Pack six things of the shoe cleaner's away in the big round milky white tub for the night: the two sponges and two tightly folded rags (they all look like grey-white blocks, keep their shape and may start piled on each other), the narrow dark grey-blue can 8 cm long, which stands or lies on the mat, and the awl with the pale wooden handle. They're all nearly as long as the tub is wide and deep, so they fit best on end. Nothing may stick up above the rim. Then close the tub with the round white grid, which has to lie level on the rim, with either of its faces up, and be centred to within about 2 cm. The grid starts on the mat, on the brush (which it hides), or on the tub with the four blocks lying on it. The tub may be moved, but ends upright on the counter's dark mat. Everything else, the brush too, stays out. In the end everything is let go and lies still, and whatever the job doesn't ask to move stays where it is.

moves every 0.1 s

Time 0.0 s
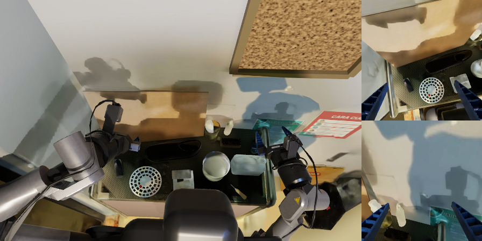C566 R582739350478526594598502522101e572765243 L450709331511581557598500482101e387663257

R488505495500497499500 L493499497504506499500
R475509491501494498500 L486497494508513497500
R459515483500488498500e501500467 L487509498512515493500
R448519476498484498500e508496461 L491521505515515490500
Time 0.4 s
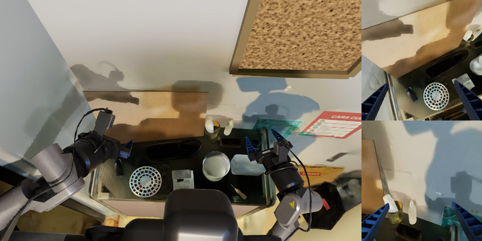C566 R569743345467525591594499534101e572765237 L445710331527571565593499463101e379682251

R446522468492480494500 L499542511513512490500
R445518466490477493500 L505554517511508489500
R447514464487473489500e550480501 L508561517509505490500
R447513462484471486500e563471517 L508561517507502491500
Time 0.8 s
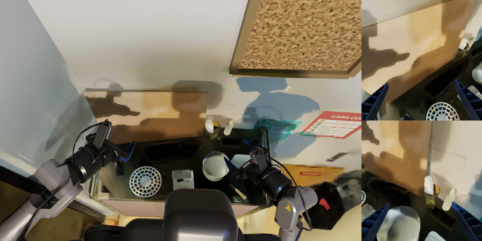C566 R547750331442544569576498565101e584759235 L447730340543553573588495453101e377709241

R449515462483469481460 L508562513506500493460
R448513463483467479460 L507562512506498494460
R453513469485469478460e546442576 L505563509505496495465
R459515473487471476474e530433581 L504563508505495495483e527556483
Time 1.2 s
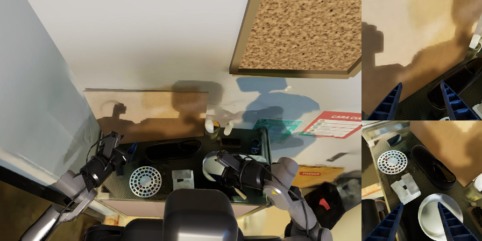C566 R526756316438574526540502592051e603741259 L448755345543542580589494455056e384728233

R467517480490475477486 L498563501504491497493
R471516486493478478495 L492563493502487498500
R471518489495480478500e473448568 L483557481499483500500
R472520492498479477500e459449564 L475552471496481501500
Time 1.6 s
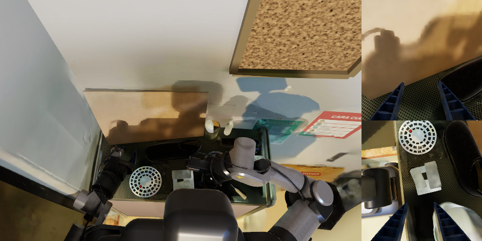C566 R513764309461592500511504599042e596720288 L443778341526539588596496474052e403747218

R469526496501477475500 L469542463494479502500
R466531499504475473500 L466534458493478503500
R472529502506478476500e424465537 L472523464494482503500
R479523505507483481500 L477516471494487502500e551499474
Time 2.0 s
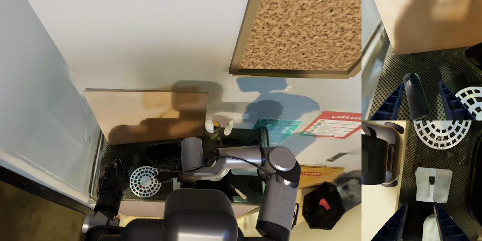C566 R501776308495600498480501598042e570706306 L431791327500547588600500500052e424750201

R489512504504491490500 L488507485497493501500e532500487
R497503501501498497500 L494502495499497500500
hold
hold
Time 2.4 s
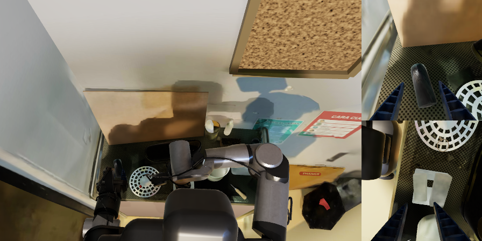C566 R499778308500600500475500597042e562705308 L428792324496549587600501505052e430750198

hold
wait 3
R501510499
R501520497501501500500
R500525496
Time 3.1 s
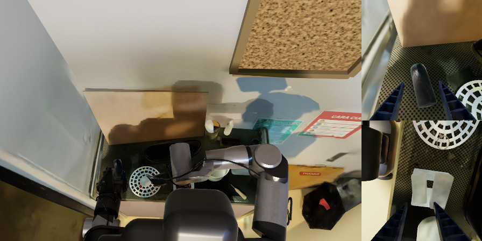C566 R500783308500600501477499597042e563706308 L428792324496549587600500504052e430750198

R500524496e498496501
R499524498e496492502
R502523502
R500519501
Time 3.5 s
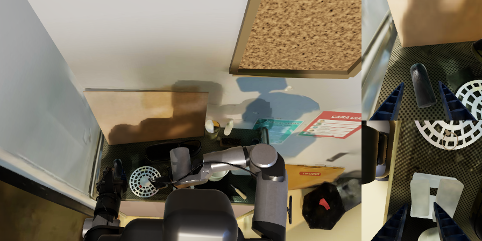C566 R500792308500600501477499597042e561706308 L428792324496549587600500504052e430750198

R500516499e495496501
R499511499e494489502
R500505501
R499502500500500500479
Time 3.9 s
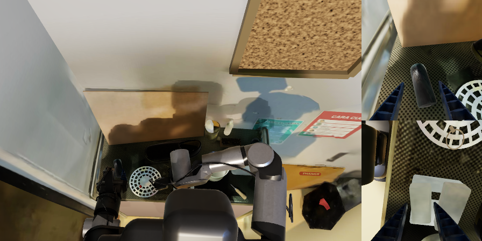C566 R500796308500600501477500597038e560704308 L428792324496549587600500504052e430750198

R499500499500500501479
R499500499500500501489e496489501
Re495487501
R500488501
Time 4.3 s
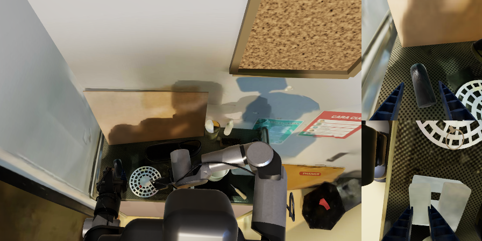C566 R500795308500600500477500597022e559700308 L428792324496549587600500504052e430750198

R499478499
R498460501500499500500
R498447501
R513453511500497501500
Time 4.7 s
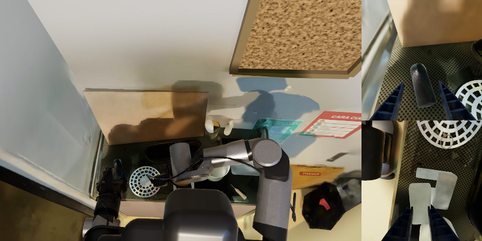C566 R501779308501600499476501597022e563692308 L428792324496549587600500504052e430750198

R531465519499496501500e532469490
R546483525499498500500e540478487
R552495530500498499500
R555502527498499499500
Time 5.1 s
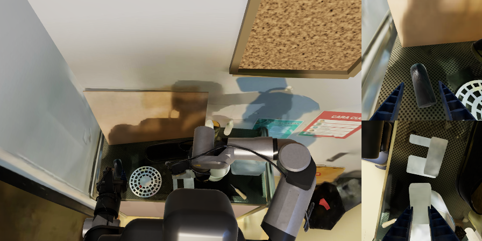C566 R520773319501600498470503595022e577685303 L428792324496549587600500504052e430750198

R554502526498500500500
R543502520498500500500
R532502514
R516501507e506495495
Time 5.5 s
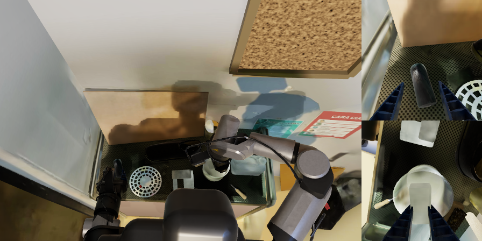C566 R535773326501600495469505595022e588685298 L428792324496549587600500504052e430750198

R505501501e500495499
hold
hold
hold
R497503501501499500500
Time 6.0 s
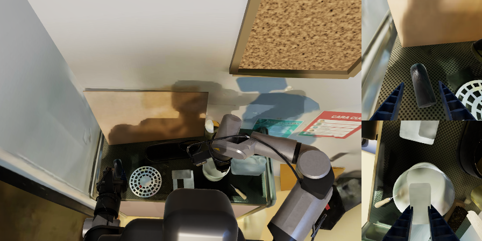C566 R536773327501600496470505595022e588684298 L428792324496549587600500504052e430750198

R495505501502499500500
R496516500
R499525499
R501530498
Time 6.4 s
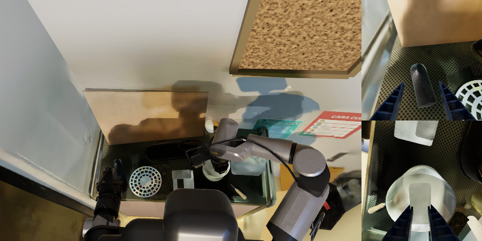C566 R535780327501600498469503595022e587687299 L428792324496549587600500504052e430750198

R500530499
R500530498
R500530498
R501523498
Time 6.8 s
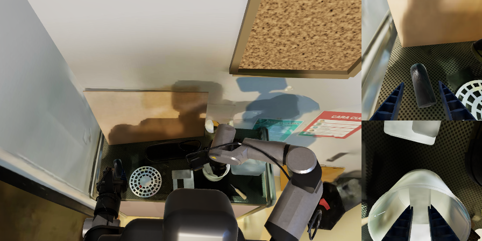C566 R535792327501600497469503595022e585693301 L428792324496549587600500504052e430750198

R501516498
R500510500
R500506500
R500503500500500500511
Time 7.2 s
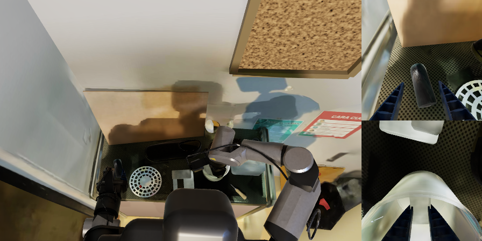C566 R535795327502600497469503595024e585695301 L428792324496549587600500504052e430750198

R500502500500500500511
R499501500500500501506
hold
hold
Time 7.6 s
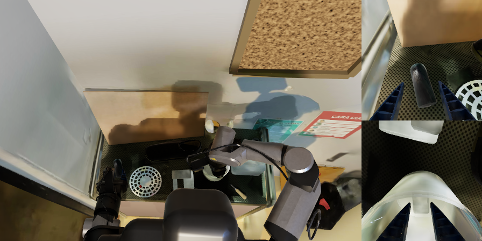C566 R535795327501600497469503595032e585694301 L428792324496549587600500504052e430750198

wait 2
R500489500
R500477500
R500458501500501500500
R499445501501503500500
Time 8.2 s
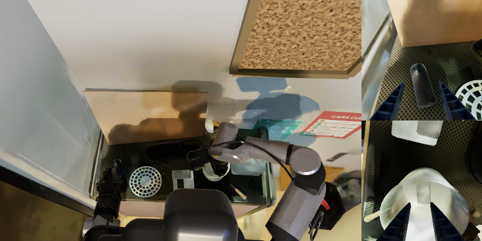C566 R535784326501600496471504596032e585690300 L428792324496549587600500504052e430750198

R478453500502506500500
R458467496502508500500
R444493491502507500514
R441511491502507500514
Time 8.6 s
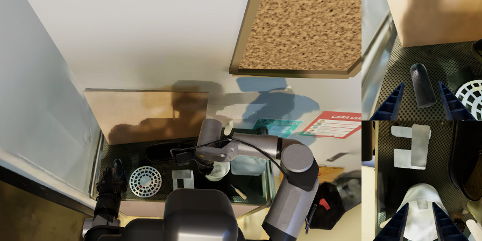C566 R518775324500600498484501599041e576685304 L428792324496549587600500504052e430750198

R446527490501506500508
R453535492501507500500
R466531492500505499500
R476524493500503499500
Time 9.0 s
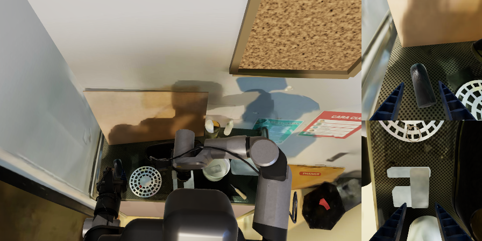C566 R500786320500600500492500600046e559691308 L428792324496549587600500504052e430750198

R488512498
R498504499
hold
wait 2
R502510500
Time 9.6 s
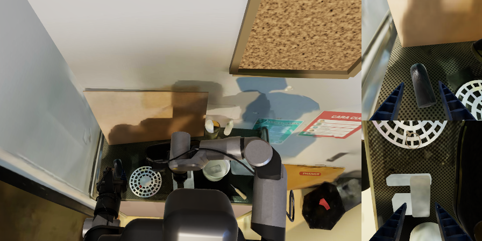C566 R498789320500600500493500600046e556693309 L428792324496549587600500504052e430750198

R503520500
R502521499
R501516499
R500510500
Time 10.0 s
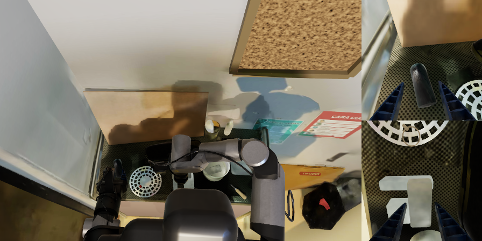C566 R499795320500600500493500600046e556697309 L428792324496549587600500504052e430750198

R500506500
R500503500500500500479
R500501500500500500479
R499500500500500500488
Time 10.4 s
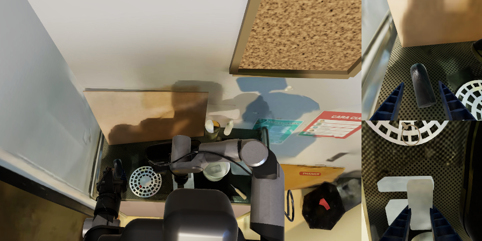C566 R499796320500600500493500600027e556697309 L428792324496549587600500504052e430750198

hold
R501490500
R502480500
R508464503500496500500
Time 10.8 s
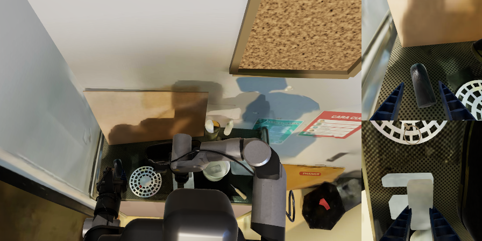C566 R500791320500600499492501600026e558694308 L428792324496549587600500504052e430750198

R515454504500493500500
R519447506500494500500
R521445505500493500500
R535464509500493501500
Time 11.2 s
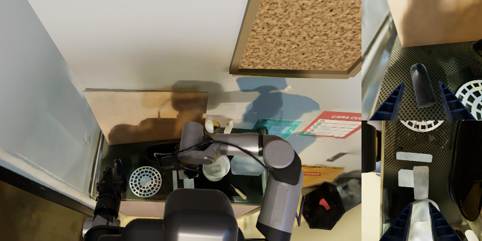C566 R509771322501600498481502598026e568684306 L428792324496549587600500504052e430750198

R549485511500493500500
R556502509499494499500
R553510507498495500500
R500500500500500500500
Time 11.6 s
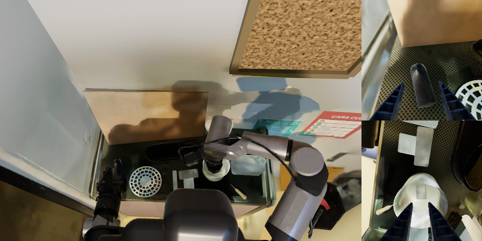C566 R527771325501600497474503596025e583683300 L428792324496549587600500504052e430750198

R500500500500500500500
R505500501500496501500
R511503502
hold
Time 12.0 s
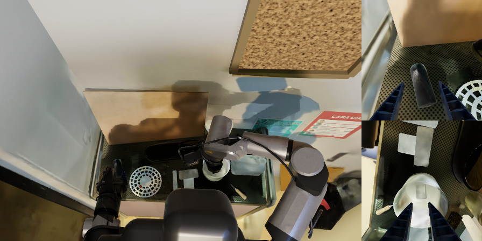C566 R528771325501600497472503596025e583683300 L428792324496549587600500504052e430750198

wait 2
R492502498
R485504497500502500500
R472514494501504500500
R463522492502506500500
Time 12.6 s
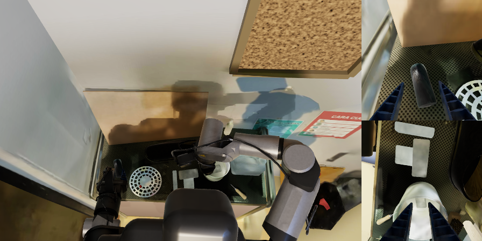C566 R520775324500600499477501597025e577685303 L428792324496549587600500504052e430750198

R462531489501506500521e464511514
R466536491501506500521e465516512
R477529494501504499512
R483521494500503500500
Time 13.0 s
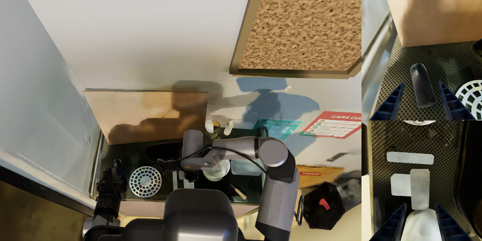C566 R507787321500600500485500599045e565690307 L428792324496549587600500504052e430750198

R492511498
R498504499
hold
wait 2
R499509500
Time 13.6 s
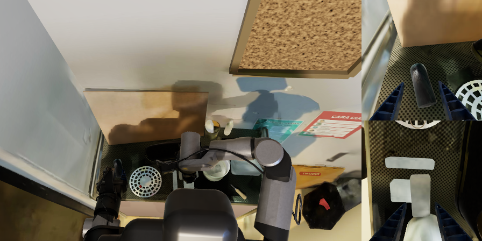C566 R506789320500600500486500599046e563692308 L428792324496549587600500504052e430750198

R499517500500499499500
R501518499
R500515499
R500510500
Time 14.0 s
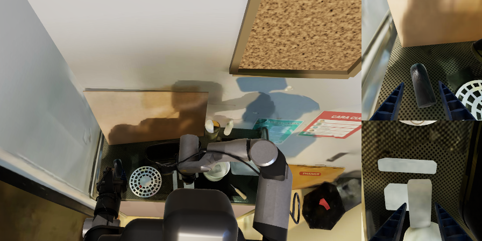C566 R506795320501600500485500599046e562696308 L428792324496549587600500504052e430750198

R500506499
R500502500499500500475
R500501500499500500475
R500500500500501500486
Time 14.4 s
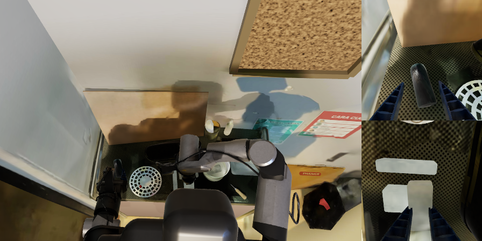C566 R506796321501600500486500599023e561696308 L428792324496549587600500504052e430750198

hold
R500489499
R500478499
R499460501
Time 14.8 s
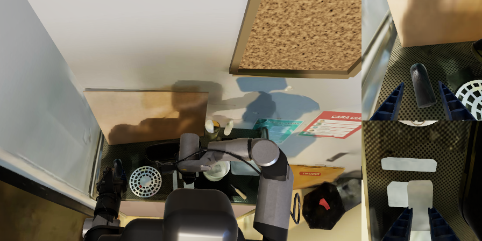C566 R506791320501600499486501599023e563693308 L428792324496549587600500504052e430750198

R499448501500498500500e509475496
R502441503500495500500e512471494
R506441503500494501500
R529462508500494501500
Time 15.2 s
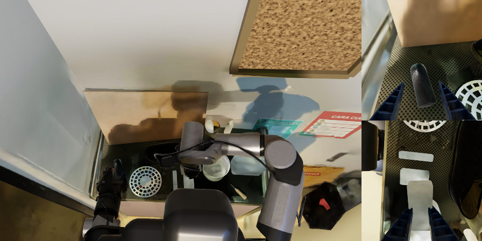C566 R509769321501600498479502598023e569683305 L428792324496549587600500504052e430750198

R549484512500493500500
R556504511498495499500
R553514509498495499500e535501485
R541516506499497499500e525499488
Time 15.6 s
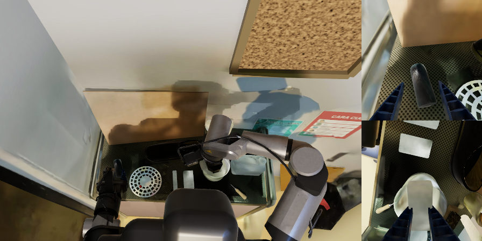C566 R530771326501600497470503595023e583682300 L428792324496549587600500504052e430750198

R529512504499499499500
R513506501
R505502500
hold
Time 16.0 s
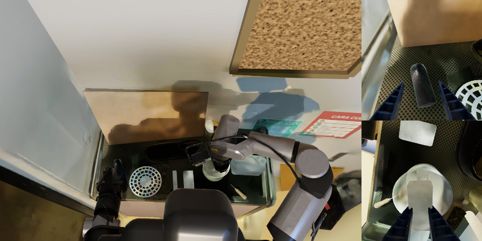C566 R535773326502600496469504595023e587682298 L428792324496549587600500504052e430750198

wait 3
R500503500499499501500
R499507500
R499519500
R500530500
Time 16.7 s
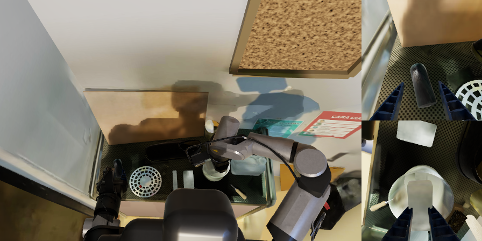C566 R535778327501600496468504595023e586685299 L428792324496549587600500504052e430750198

R501535498
R501535498
R500526498
R500517498
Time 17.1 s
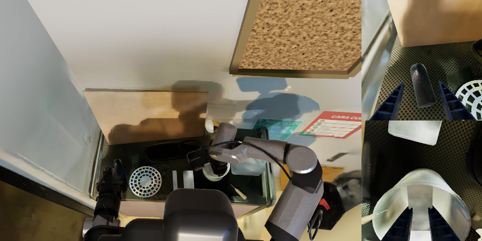C566 R535790326501600496468504595023e585691301 L428792324496549587600500504052e430750198

R500509500
R501506500
R500502500500500500512
R500500500499500500512
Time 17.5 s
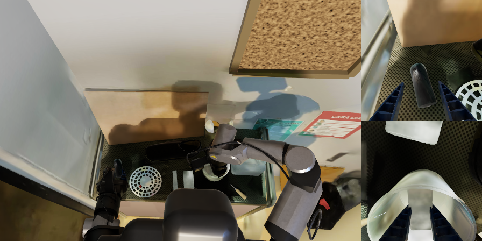C566 R535792326501600495468505595030e585692301 L428792324496549587600500504052e430750198

R499500500500500500508
hold
hold
hold
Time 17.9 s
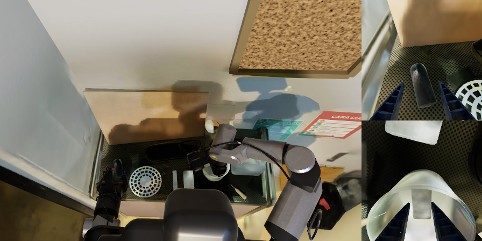C566 R535792326501600496469505595035e585692301 L428792324496549587600500504052e430750198

hold
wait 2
R499489500500499500500
R499478500500498500500
R490461498501484500500
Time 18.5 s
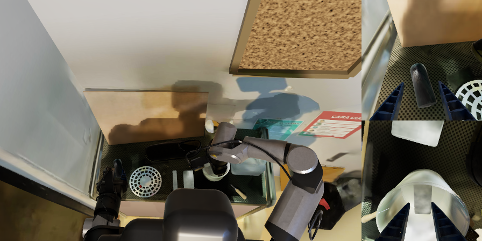C566 R534786326502600495463505593035e584689301 L428792324496549587600500504052e430750198

R482449494501470500500
R466454489502462501500
R456464486502459501500
R453495482501457501519
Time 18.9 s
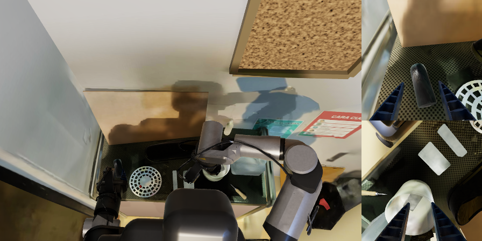C566 R520771321503600498419503558039e578683302 L428792324496549587600500504052e430750198

R455521483501457502519
R468543485500460501510
R480553489499464501500
R489546491499473500500
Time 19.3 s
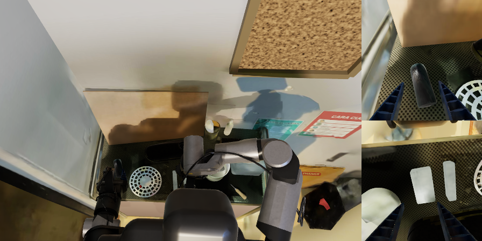C566 R507787316501600501400500505053e568691307 L428792324496549587600500504052e430750198

R493534493499482500500
R496516497499491500500
R500505499
hold
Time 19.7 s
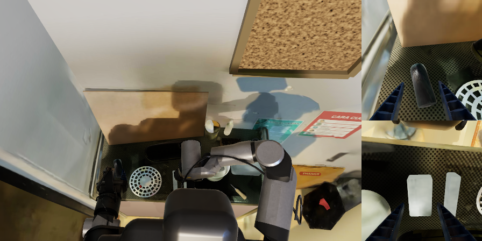C566 R506793315500600500400500493053e565696308 L428792324496549587600500504052e430750198

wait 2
R501510500
R501519500
R501519499
R501515499
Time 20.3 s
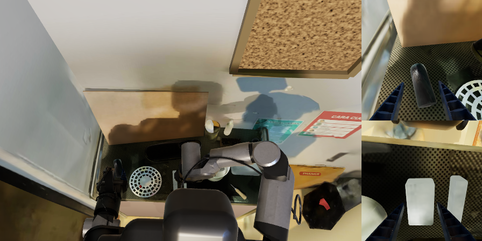C566 R506799315500600500400500493053e565699308 L428792324496549587600500504052e430750198

R501510500
R501506500
R500503500500501501475
R500501500500501501475
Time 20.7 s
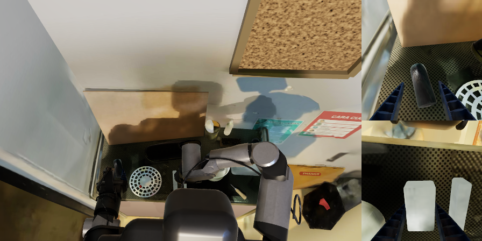C566 R506801315500600500400500494041e565700308 L428792324496549587600500504052e430750198

R501500500500500500486
R500500500500500500491
R500487500500500500491
R500474500500500500491
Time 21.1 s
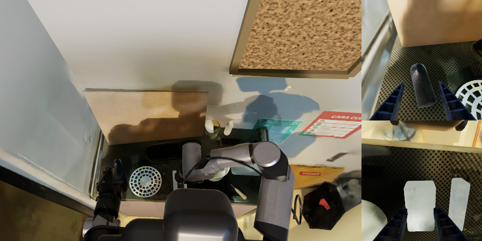C566 R506798314500600499400500494038e565698308 L428792324496549587600500504052e430750198

R499452503501507500490e508477498
R500437502501515499490e508469496
R502438505501529499490
R507445508501541498490
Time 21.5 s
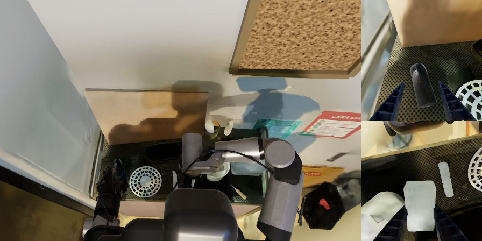C566 R508776314502600498404503528038e569688306 L428792324496549587600500504052e430750198

R527466515501545497490
R543484522500547497490
R554498523498547498490e533489486
R554505522498545498490e532492485
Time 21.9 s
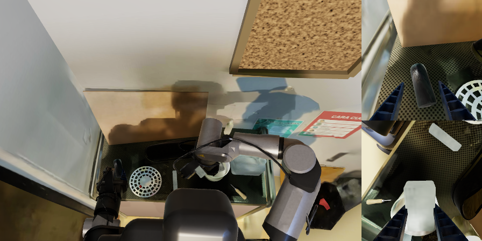C566 R525770322503600494444506582038e579682302 L428792324496549587600500504052e430750198

R543505518499534498490
R529504513499524499490
R514502506500512500490
R505501502500503500490
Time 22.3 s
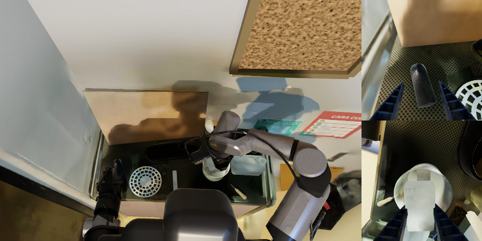C566 R535772327502600493470508595038e585681299 L428792324496549587600500504052e430750198

hold
hold
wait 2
R500504499
R500508499
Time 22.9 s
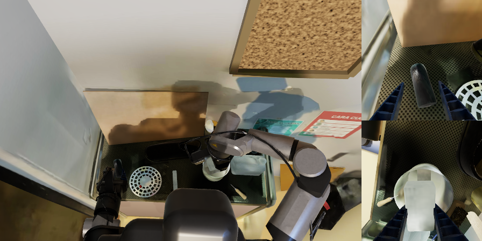C566 R535773327502600492470508595038e585682299 L428792324496549587600500504052e430750198

R500517500
R500524500
R501528498
R501528496
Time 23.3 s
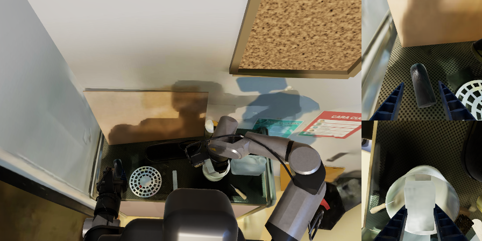C566 R535782326502600493470508595038e584686300 L428792324496549587600500504052e430750198

R501522497
R500516497
R500509499
R500506500
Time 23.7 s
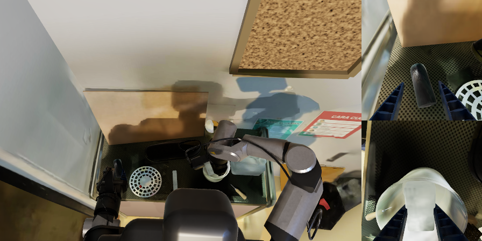C566 R535787326503600492470508595038e584689301 L428792324496549587600500504052e430750198

R500503501499500500514
R499501500499500500505
hold
hold
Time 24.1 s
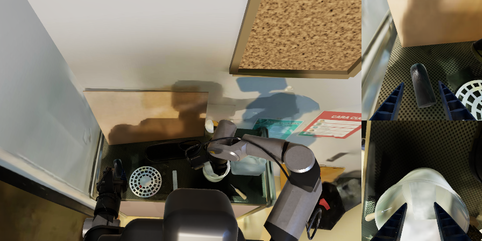C566 R535788326503600491470509595043e583689301 L428792324496549587600500504052e430750198

hold
hold
hold
R498488500501498500500
R497476500501497500500
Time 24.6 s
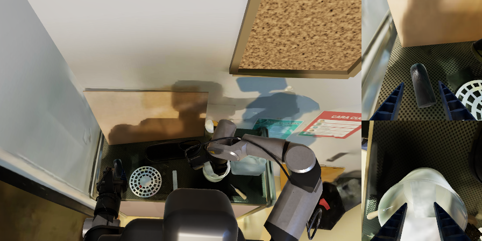C566 R535785325503600492469509595043e583688301 L428792324496549587600500504052e430750198

R482461497501482501500
R468453493502468501500
R450464489503461502500
R441479487503458503500
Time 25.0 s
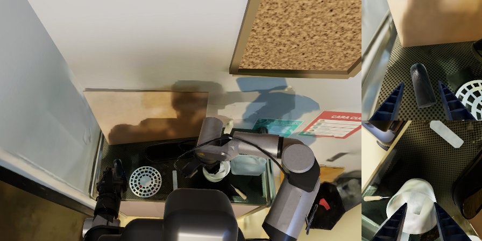C566 R520771322504600496429506570043e575682303 L428792324496549587600500504052e430750198

R444510485502458503488
R449533486502460503488
R455546485500462502493
R458548486500463502500
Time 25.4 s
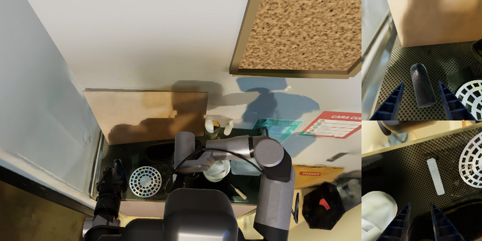C566 R499783317501600500402501518032e560689308 L428792324496549587600500504052e430750198

R468539489500471501500
R476529491500479501500
R487515497500490501500
R497505498
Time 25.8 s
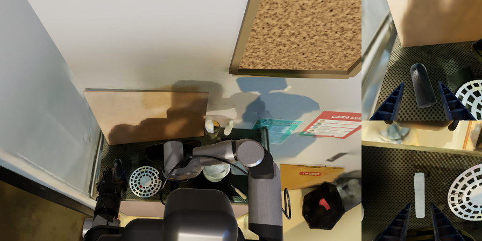C566 R491793314500600500400500493032e552697309 L428792324496549587600500504052e430750198

hold
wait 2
R501510500 L500510504
R502520500 L500520508501500499500
R502521499 L501521508
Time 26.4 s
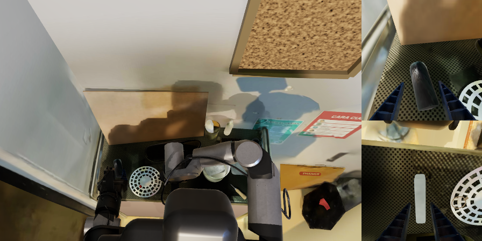C566 R491797314499600500400500493032e551699309 L428797326496548588600500504052e431751200

R501516499 L501517506
R500510500 L501511505e511507506
R500506500 L501508504e512506504
R500503501500501500477 L499504503
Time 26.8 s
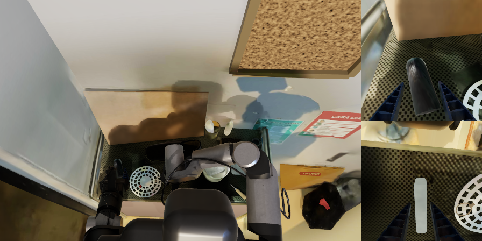C566 R491801314500600500400500493026e551701309 L428801327497548588600500504052e433754202

R500501501500501500477 L499502502
R500500500500500500488 L499500501500500500460
L499499501500500500460
R503489501500503500500 L499499500500500500471
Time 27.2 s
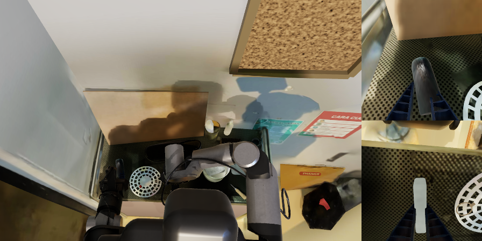C566 R492800314500600500400500495013e552700309 L428802328497548587600500504021e433754202

R506479502500507500500 L500499500500500500489
R518464508501519500505 L500499500500500500489e505501500
R529454510500530500500 L499499500500500500490e506501500
R535448513501534500500 L499490501
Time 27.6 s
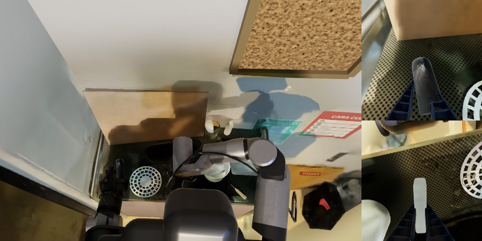C566 R501786316500600499404500528013e561691308 L428801328497549587600500504021e435754202

R536446513501536500500 L501482502
R541453514501537500500 L513473506500502500490
R546460517502538500500 L523469508499505500490
R553482517501537500500 L536470512500508499490
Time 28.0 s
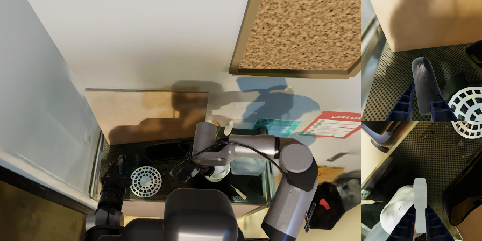C566 R519769322500600500434500575013e577681302 L435791330501550586600500499021e435756204

R555501517501535500500 L542476512499510500490
R545512511500526500500 L536483510499509500490e488508517
R531512508500518500500 L527485508501507500490e486506515
R515507504499509500500 L514493504500504501490
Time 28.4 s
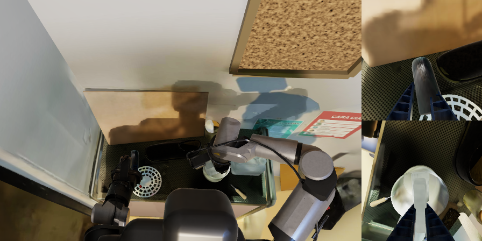C566 R534772326500600500463500593013e588681297 L447785333510552585599500488021e432758210

R505502502 L505497502
L501498501
L501498501
hold
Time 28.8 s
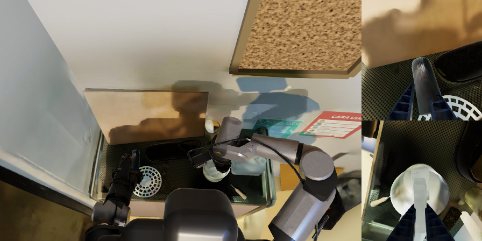C566 R535772327500600500464500593013e589681297 L448785333511552585599500488021e432759211

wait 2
R500504499
R500508498501499500500
R500517499
R500523499
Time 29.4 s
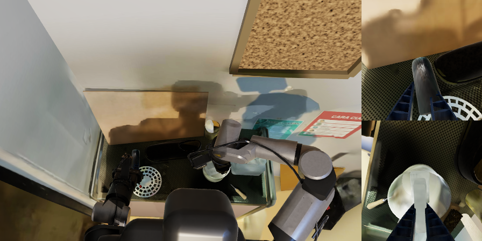C566 R535776326500600501463499593013e588683297 L448785333511552585599500488021e432759211

R499526501
R498526505
R498521503
R499515500
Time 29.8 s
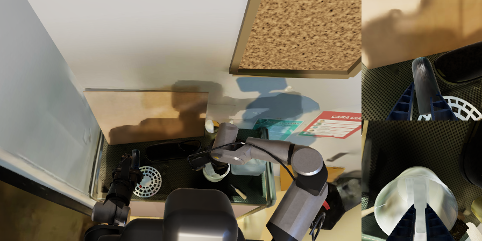C566 R535785328500600500464500593013e587688299 L448785333511552585599500488020e432759211

R499509500
R499506500
R499503500500500500514
R499501500500500500511
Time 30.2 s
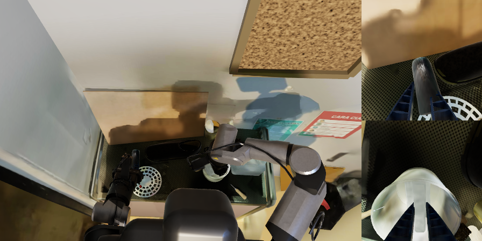C566 R535787327500600500463500593020e586689300 L448785333511552585599500488020e432759211

R500500500500500500506
R500500500
hold
hold
R500490500 L506494508501507499490
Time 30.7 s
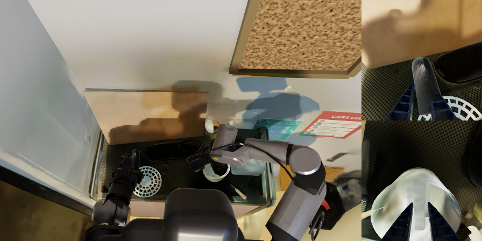C566 R535786327500600500464500593024e586688300 L449784334513551585599499486020e430759213

R500480499 L513487517501514499490
R500472501 L523480524504520501490
R500469501 L535475528506524501490e449494551
R506476498503492501500 L546479520508520501490e474500541
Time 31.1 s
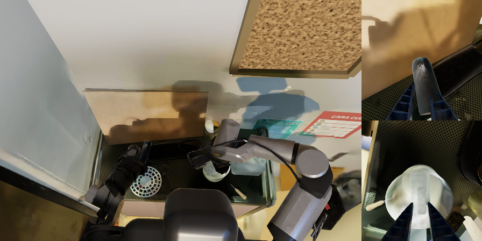C566 R535776327500600500462500592024e589683297 L461776343537546581591500458020e414759227

R512485493504484501500 L554483511510515502490
R523489486506475502500 L562489500509511500490
R528487483508467503500 L562491496508509499490
R531494481508465502500 L562494490505509499490
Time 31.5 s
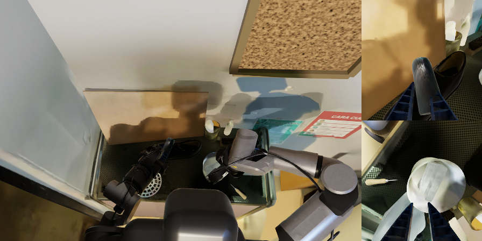C566 R545771321496600509427491568024e602680285 L486771343549537579583508445020e421764234

R529502481508465502500 L561495488504509501490
R527513480509466501500 L561497484501511503490
R525521481510467501500 L561497482498514504490
R523531478511465500508e525512455 L559496480495519507490e507502553
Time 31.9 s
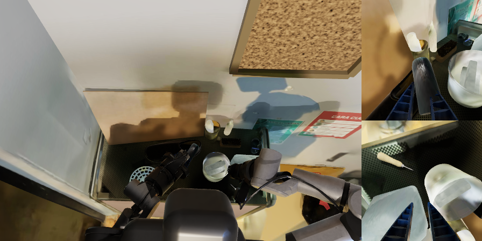C566 R555777316487597520403483518025e614681267 L511770336561540568571510430020e431767243

R522537477513464499508e520512456 L557496479492523511490e502495574
R520538471514463498505 L546496482491524514490
R519536468514463498500 L538495484490524515490
R517528465514465498500 L530494487490522515490e512464580
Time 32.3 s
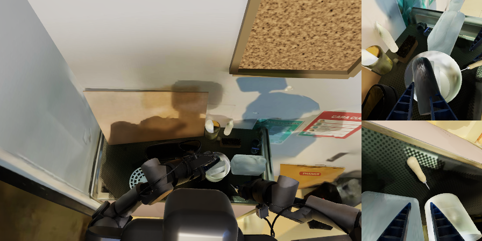C566 R562790307473591532410489458031e620683252 L530770326570562536541507409020e436761273

R517520467515468498500 L526493490490521514490e512456575
R513512473511476499500 L518497493491518514490
R511508479507484499500 L515497494491514512490
R506503490504492500500 L509497498495507506490e510476524
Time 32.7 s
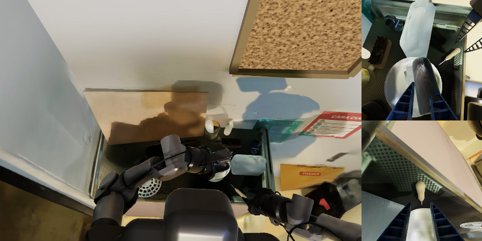C566 R566794298463586536429499430031e621681243 L537769322563577511517499401020e443747294

R503502495 L503497502e498488511
L498502502
hold
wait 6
R500509501500500499500 L500507501500500501490
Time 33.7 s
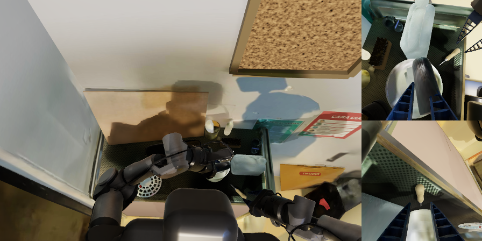C566 R567795297463586536429499430031e621682243 L537769323562577510517500401020e442744296

R499518501501499499500 L500515501501501501490
R498518500 L500520500e487496503
R499515498 L499521500e484493505
R499509500 L498519501
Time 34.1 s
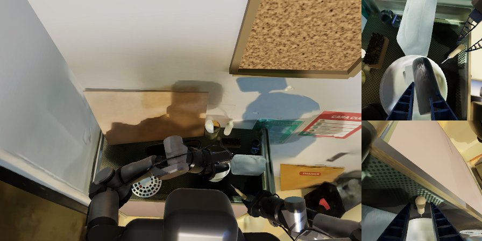C566 R566801297463586536430500429031e621686248 L538776323562578510516500401020e438743297

R499505501 L499517500
R500502501500500499477 L499514500e492493504
R500501501500500499477 L499511500e491490507
R498500501500500500487 L499506501
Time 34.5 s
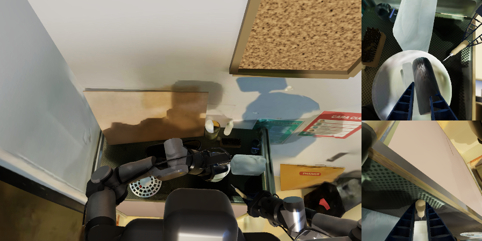C566 R567802297464586536430501429016e621686249 L537782323562578510516500401020e435742297

R498499501500500500493 L500503500
R498492502500500501493e500497493 L500500500500500500514
R497484503500500501493e500491490 L500500500500500500506e497492505
R495480505499502499490 Le496491506
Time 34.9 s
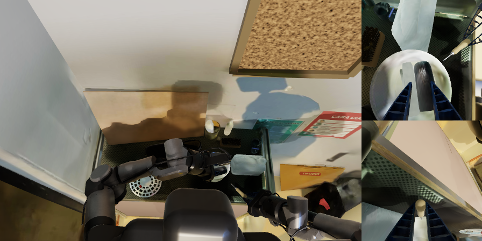C566 R566798298464586535429500429016e621684247 L537782323562578510516500401027e435741298

R493478507499504498490
R494485507
R497494504
hold
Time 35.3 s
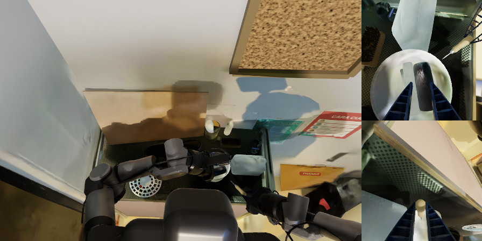C566 R565794299466587536427500431016e621682245 L537782323562578510516500401026e434740299

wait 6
L497489499
L493478499
R498499498493506499490 L500478507501492495500
R496498496487513499490 L507486514502484491500e492505494
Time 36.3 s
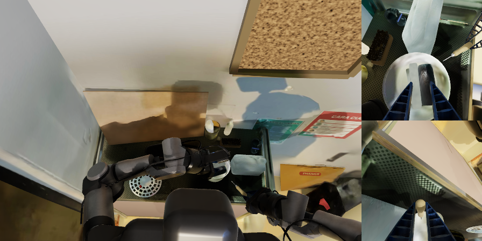C566 R565794298470590532423496437016e621682246 L537775325564575516525500403026e432740299

R490492497483519501490 L507490516503479487500e491516485
R489489497479523502490 L504491517505476485500
R485476499479528505490 L491494513506475486500
R484466501479532506490 L481496509506476488500
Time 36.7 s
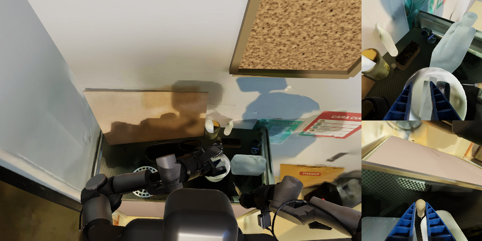C566 R560787295474596511406477477016e620682251 L535771333566559546558499418026e428749289

R480453505480535507490 L461502505504479492500
R477444510481538506490 L447507500502482494500
R472443518483537506490 L438512498500485498534
R467446523484535507490 L437514496499489500534
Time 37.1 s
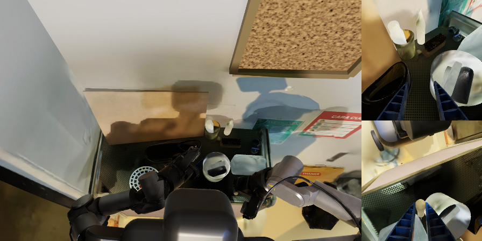C566 R550766297467594498413470540016e618680256 L514774334557553563575497434047e415755272

R460458531483533510490 L437515496498491501521
R455469538482533512490e490517542 L437518495496491502500
R454486542483530514490e489527542 L439521494495492504500e466486459
R452500543484527518490 L439524494495492505500e471485459
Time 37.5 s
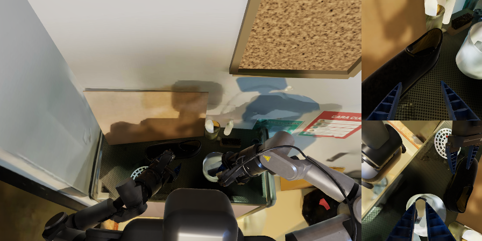C566 R531755313448585494448473581016e614685270 L489782331547559566583497444059e399749257

R462507535487520515490 L442528495493491505500
R473509527491515511490 L444532496492490507500
R487507513495508506490 L457528498494492506500e493494480
R497504503498502502490 L468523498495493505500e500501484
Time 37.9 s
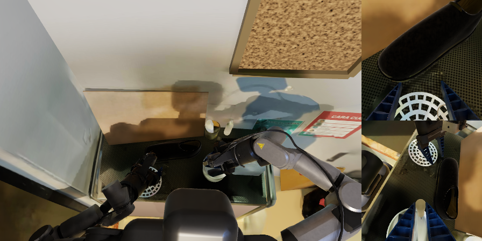C566 R522757321436576496466477591016e611692277 L469794330534568565589499454059e392744247

L484512500497496502500
L495503501
hold
hold
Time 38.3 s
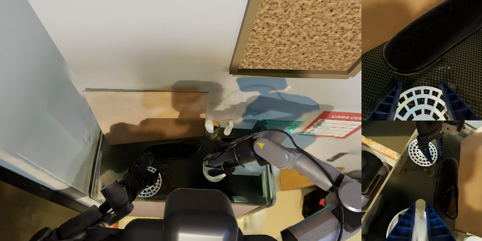C566 R522757322436576495466477591016e611692277 L467796330532570564590499456059e392745246

hold
hold
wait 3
R504511504 L498508499
R508521508 L497516498501500501500
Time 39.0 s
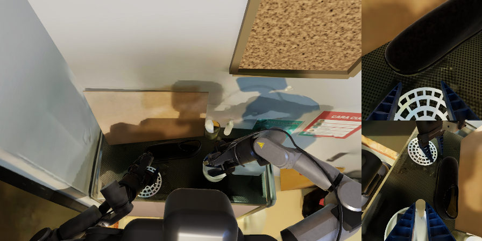C566 R522760323435576495466476591016e611693278 L466797330532569565590501456059e393745245

R510529509 L499518496
R510531510 L501514495e510510488
R510531510 L501508496e510510487
R509530510 L500505496
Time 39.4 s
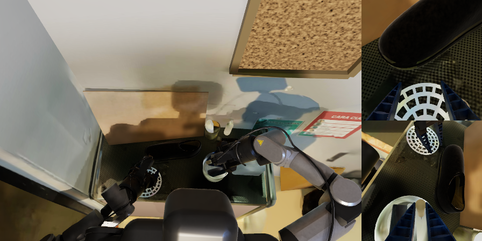C566 R526772327435576495466477591016e610699280 L466801329531569565590501456059e395748240

R508526509 L500503492
R507522507 L499502487
R505515505 L499500480e506502473
R503511504e499512500 L498501476e508501467
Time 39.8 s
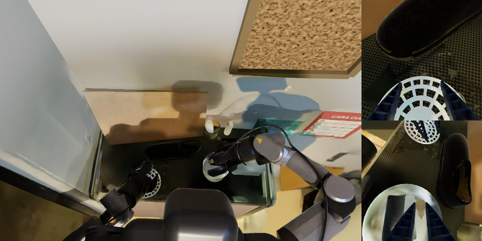C566 R529780330436576495466477591016e609704281 L465802323531569565589502455059e396748233

R502507503e499510500 L498502476
R501504501 L498501477
R501502500500500500514 L498502482e510500473
R501500500500500500508 L499502488e514503476
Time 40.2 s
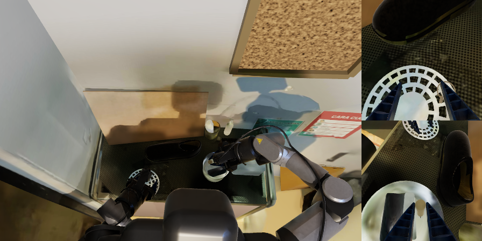C566 R529782330435576495467477591021e608706281 L464802316531569565589502455059e399747223

R500499501501500500505 L499502493
L500502495
L500502496e508503492
L500502497e508503492
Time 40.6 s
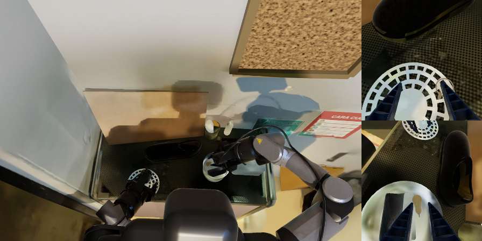C566 R529781330435576496467477591024e609706281 L464802315531569565589502455059e402748219

L500502497
L500502498
L500502498
L500502498
L500502498
L500502498
L500501498
L500501498
L500501498
R506488500 L500495504498500500500
R512477500 L500488510
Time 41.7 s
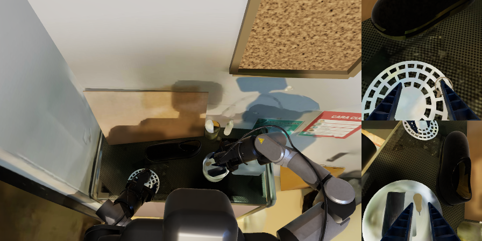C566 R531779330435576496467477591024e610704280 L464801315531571563590500456059e402749221

R524463498499498498500 L501489525498501501500e501514532
R534455494498497496500 L501494536497502502500e503517546
R541452495498497494500 L501502530
R544453493498497493500 L501508517
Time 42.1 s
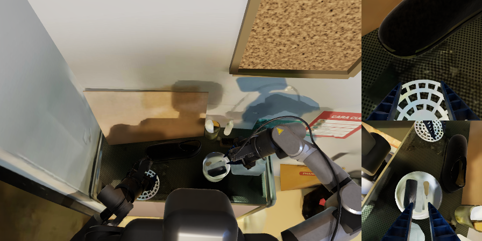C566 R545762327441580490461483591024e613694275 L464802325531574560589500455059e402753232

R535461495499498495500 L502507505
R526469497499499497500 L501500502
R513484499 L501497502
R503494501 L502497502
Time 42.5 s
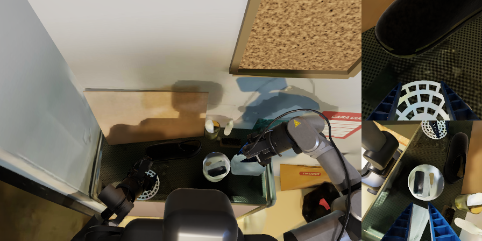C566 R554752326445582488459486590024e614689272 L464803325531574560589500455059e403753233

L501498502
L501498502
L501498502
L501498502
L501498502
L501498502
L501498502
L501498502
L501498501
L501499501
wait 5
L500500499
L499500494
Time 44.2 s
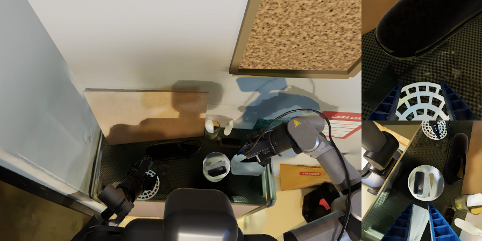C566 R554752325445582488459486590024e614689272 L464803325531573561589500455059e403753232

L498501490
L497500485
L497501482
L496502481
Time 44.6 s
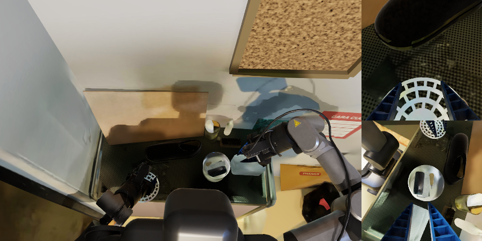C566 R554752325445582488459486590024e614689272 L463802320531573561589500455059e402751226

L496502481e503494477
L497503485e505497480
L497503489
L498503493
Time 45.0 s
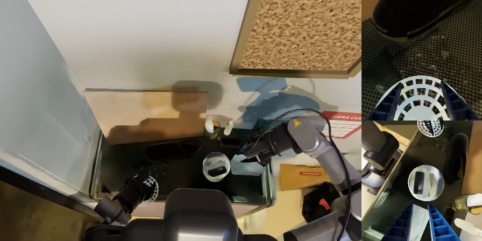C566 R554752325445582488459486590024e614689272 L463802316531572561589500454059e403750221

L498504496
L498504497
L498503497
L498503497
L498504497
L498504497
L498503497
L498503497
L498504497
L498504497
L498503497
L498503497
L498503497
L498504497
L498504497
L498493498
L498483498
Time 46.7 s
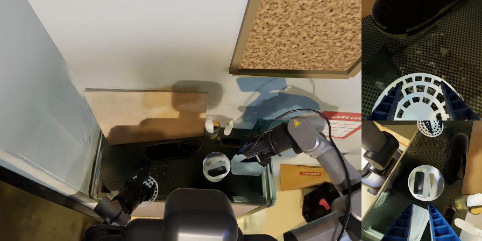C566 R554752325445582488459486590024e614689272 L463801314531574560589499455059e402749221

L501483502497501493500
L503488505494502487500
L499492505492501485500
L500491503491500483500
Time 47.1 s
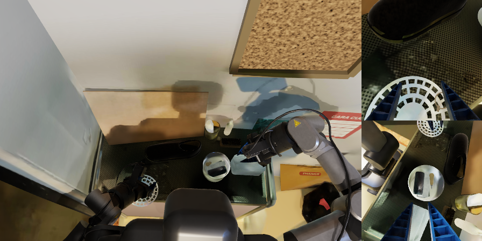C566 R554752325445582488459486590024e614689272 L465796314547572551586476454059e395743225

L498492495490498481500
L496491489489496480500
L492494476486492480500
L490495469486490480500
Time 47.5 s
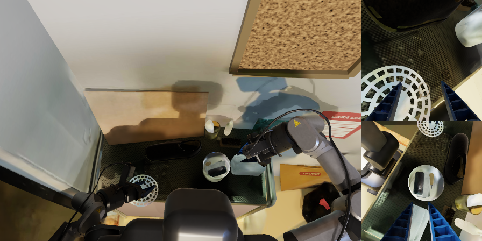C566 R554752325445582488459486590024e614689272 L465792307565562543576443467059e389733221

L488499461485487480466
L485501459485484480466
L483504458486480477479
L482507458487478475500
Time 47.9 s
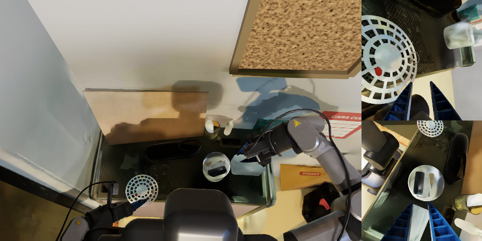C566 R554752325445582488459486590024e614689272 L460792289574548548556417496027e398727202

L480513468492475472500
L479517478498472470500
L482519491504474472500
L485520501508476476500
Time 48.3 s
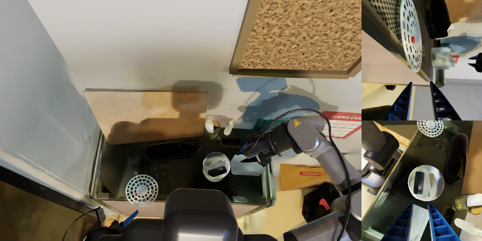C566 R554752325445582488459486590024e614689272 L453798281566517573516402508026e421738191

L489516509510481482500
L491514509509485487500
L494507507505492493500e504515513
L498503504501497498500e495503504
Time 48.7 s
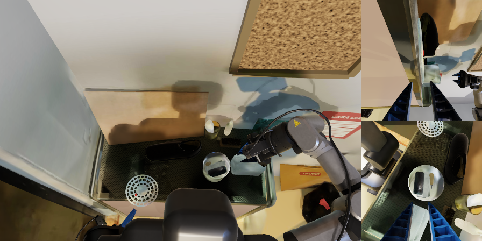C566 R554752325445582488459486590024e614689272 L450803283553500585499400500026e429748197

hold
hold
hold
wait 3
L504498509
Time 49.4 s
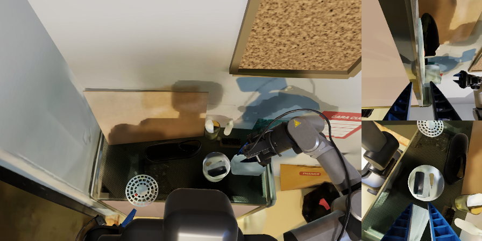C566 R554752325445582488459486590024e614689272 L450803284553500585500400500026e428748197

L508497518
L511496518
L510498515e494501503
L506499508500500500474e491499502
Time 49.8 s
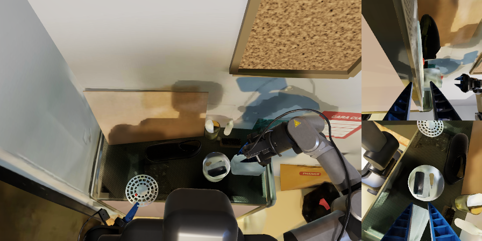C566 R554752325445582488459486590024e614689272 L453802290553500585500400500020e428749198

L503498502500501500474
L501499499500501500487
L500499500500500500493
L503490501500500500493
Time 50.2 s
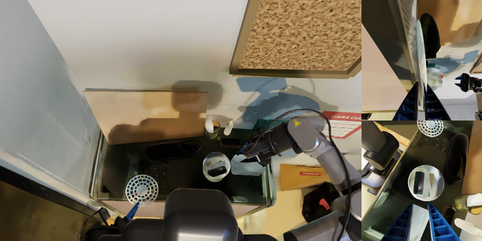C566 R554752325445582488459486590024e614689272 L454801291553500585500400500008e426748198

L506480501500501500493
L523473506501506500493e489486491
L539470511500509500493e487489495
L549466514500511499493
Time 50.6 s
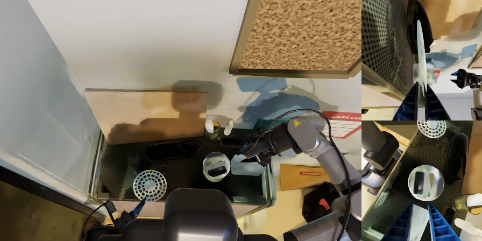C566 R554752325445582488459486590024e614689272 L465791295560501580500400501008e422744195

L550465514501511500493
L551464515501511500493
L552463516501512499493
L555470517502512499493
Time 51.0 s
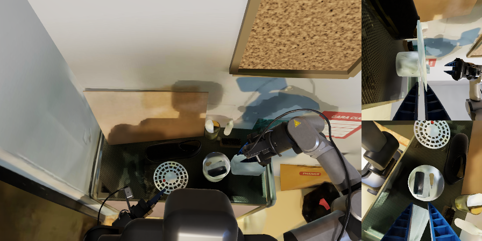C566 R554752325445582488459486590024e614689272 L486778301572501569500400501008e416745201

L557477518502512500493
L560487518501512500493
L561493518502513499493
L559498517502512499493
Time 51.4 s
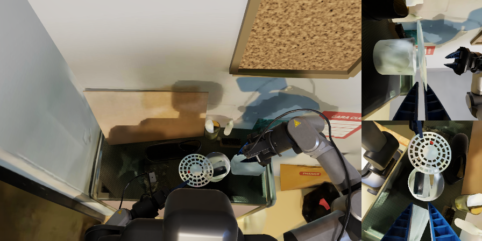C566 R554752325445582488459486590024e614689272 L509774309583501556500400501008e411755221

L557499518501511500493
L546497514501509500493
L534496510502507500493e512511536
L517499505501503500493e510506515
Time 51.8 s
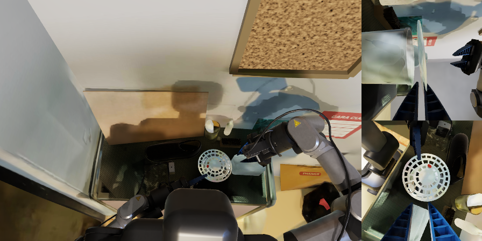C566 R554752325445582488459486590024e614689272 L526774314588500547500400500008e414761239

L506499502
hold
hold
hold
L502502501
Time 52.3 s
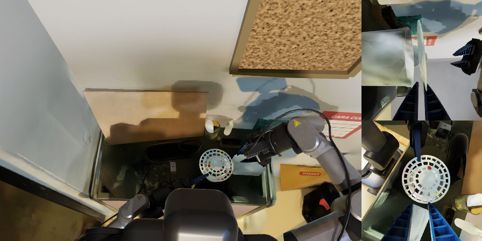C566 R554752325445582488459486590024e614689272 L527774314588500547500400500008e415762240

L503505501500501499493
L502506501
L499506502
L499505501
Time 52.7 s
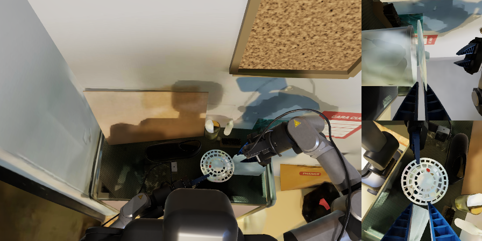C566 R554752325445582488459486590024e614689272 L527776314589499546500400500008e418763239

L499504501
L499502501499500500519
L499500501499500500519
L497500499500500501514
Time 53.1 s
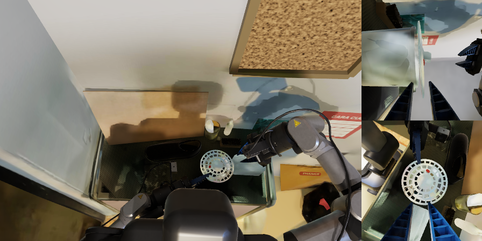C566 R554752325445582488459486590024e614689272 L527777315589500546500400501024e417763238

L495499497
L483500491
L472500486
L468501486
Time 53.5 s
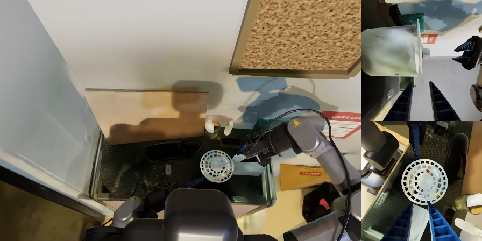C566 R554752325445582488459486590024e614689272 L520777310589500546500400500025e414760234

L470501487
L482501492
L494501498
hold
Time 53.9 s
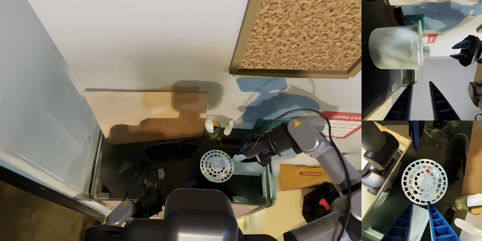C566 R554752325445582488459486590024e614689272 L514777308589501546500400501025e411758228

hold
hold
hold
hold
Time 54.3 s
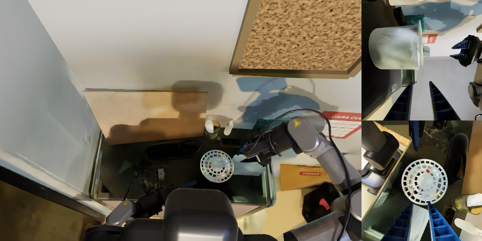C566 R554752325445582488459486590024e614689272 L514777308589500546500400501025e411758228

hold
hold
hold
hold
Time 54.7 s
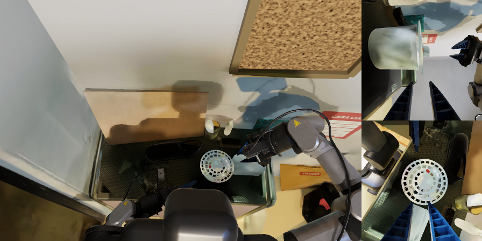C566 R554752325445582488459486590024e614689272 L514777308589500546500400500025e411758228

hold
hold
hold
hold
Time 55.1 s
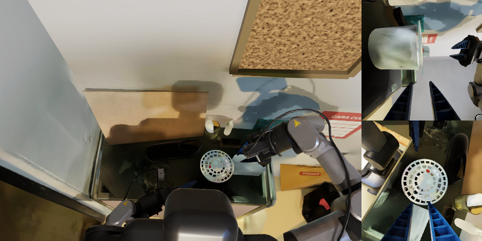C566 R554752325445582488459486590024e614689272 L514777308589500546500400500025e411758228

done
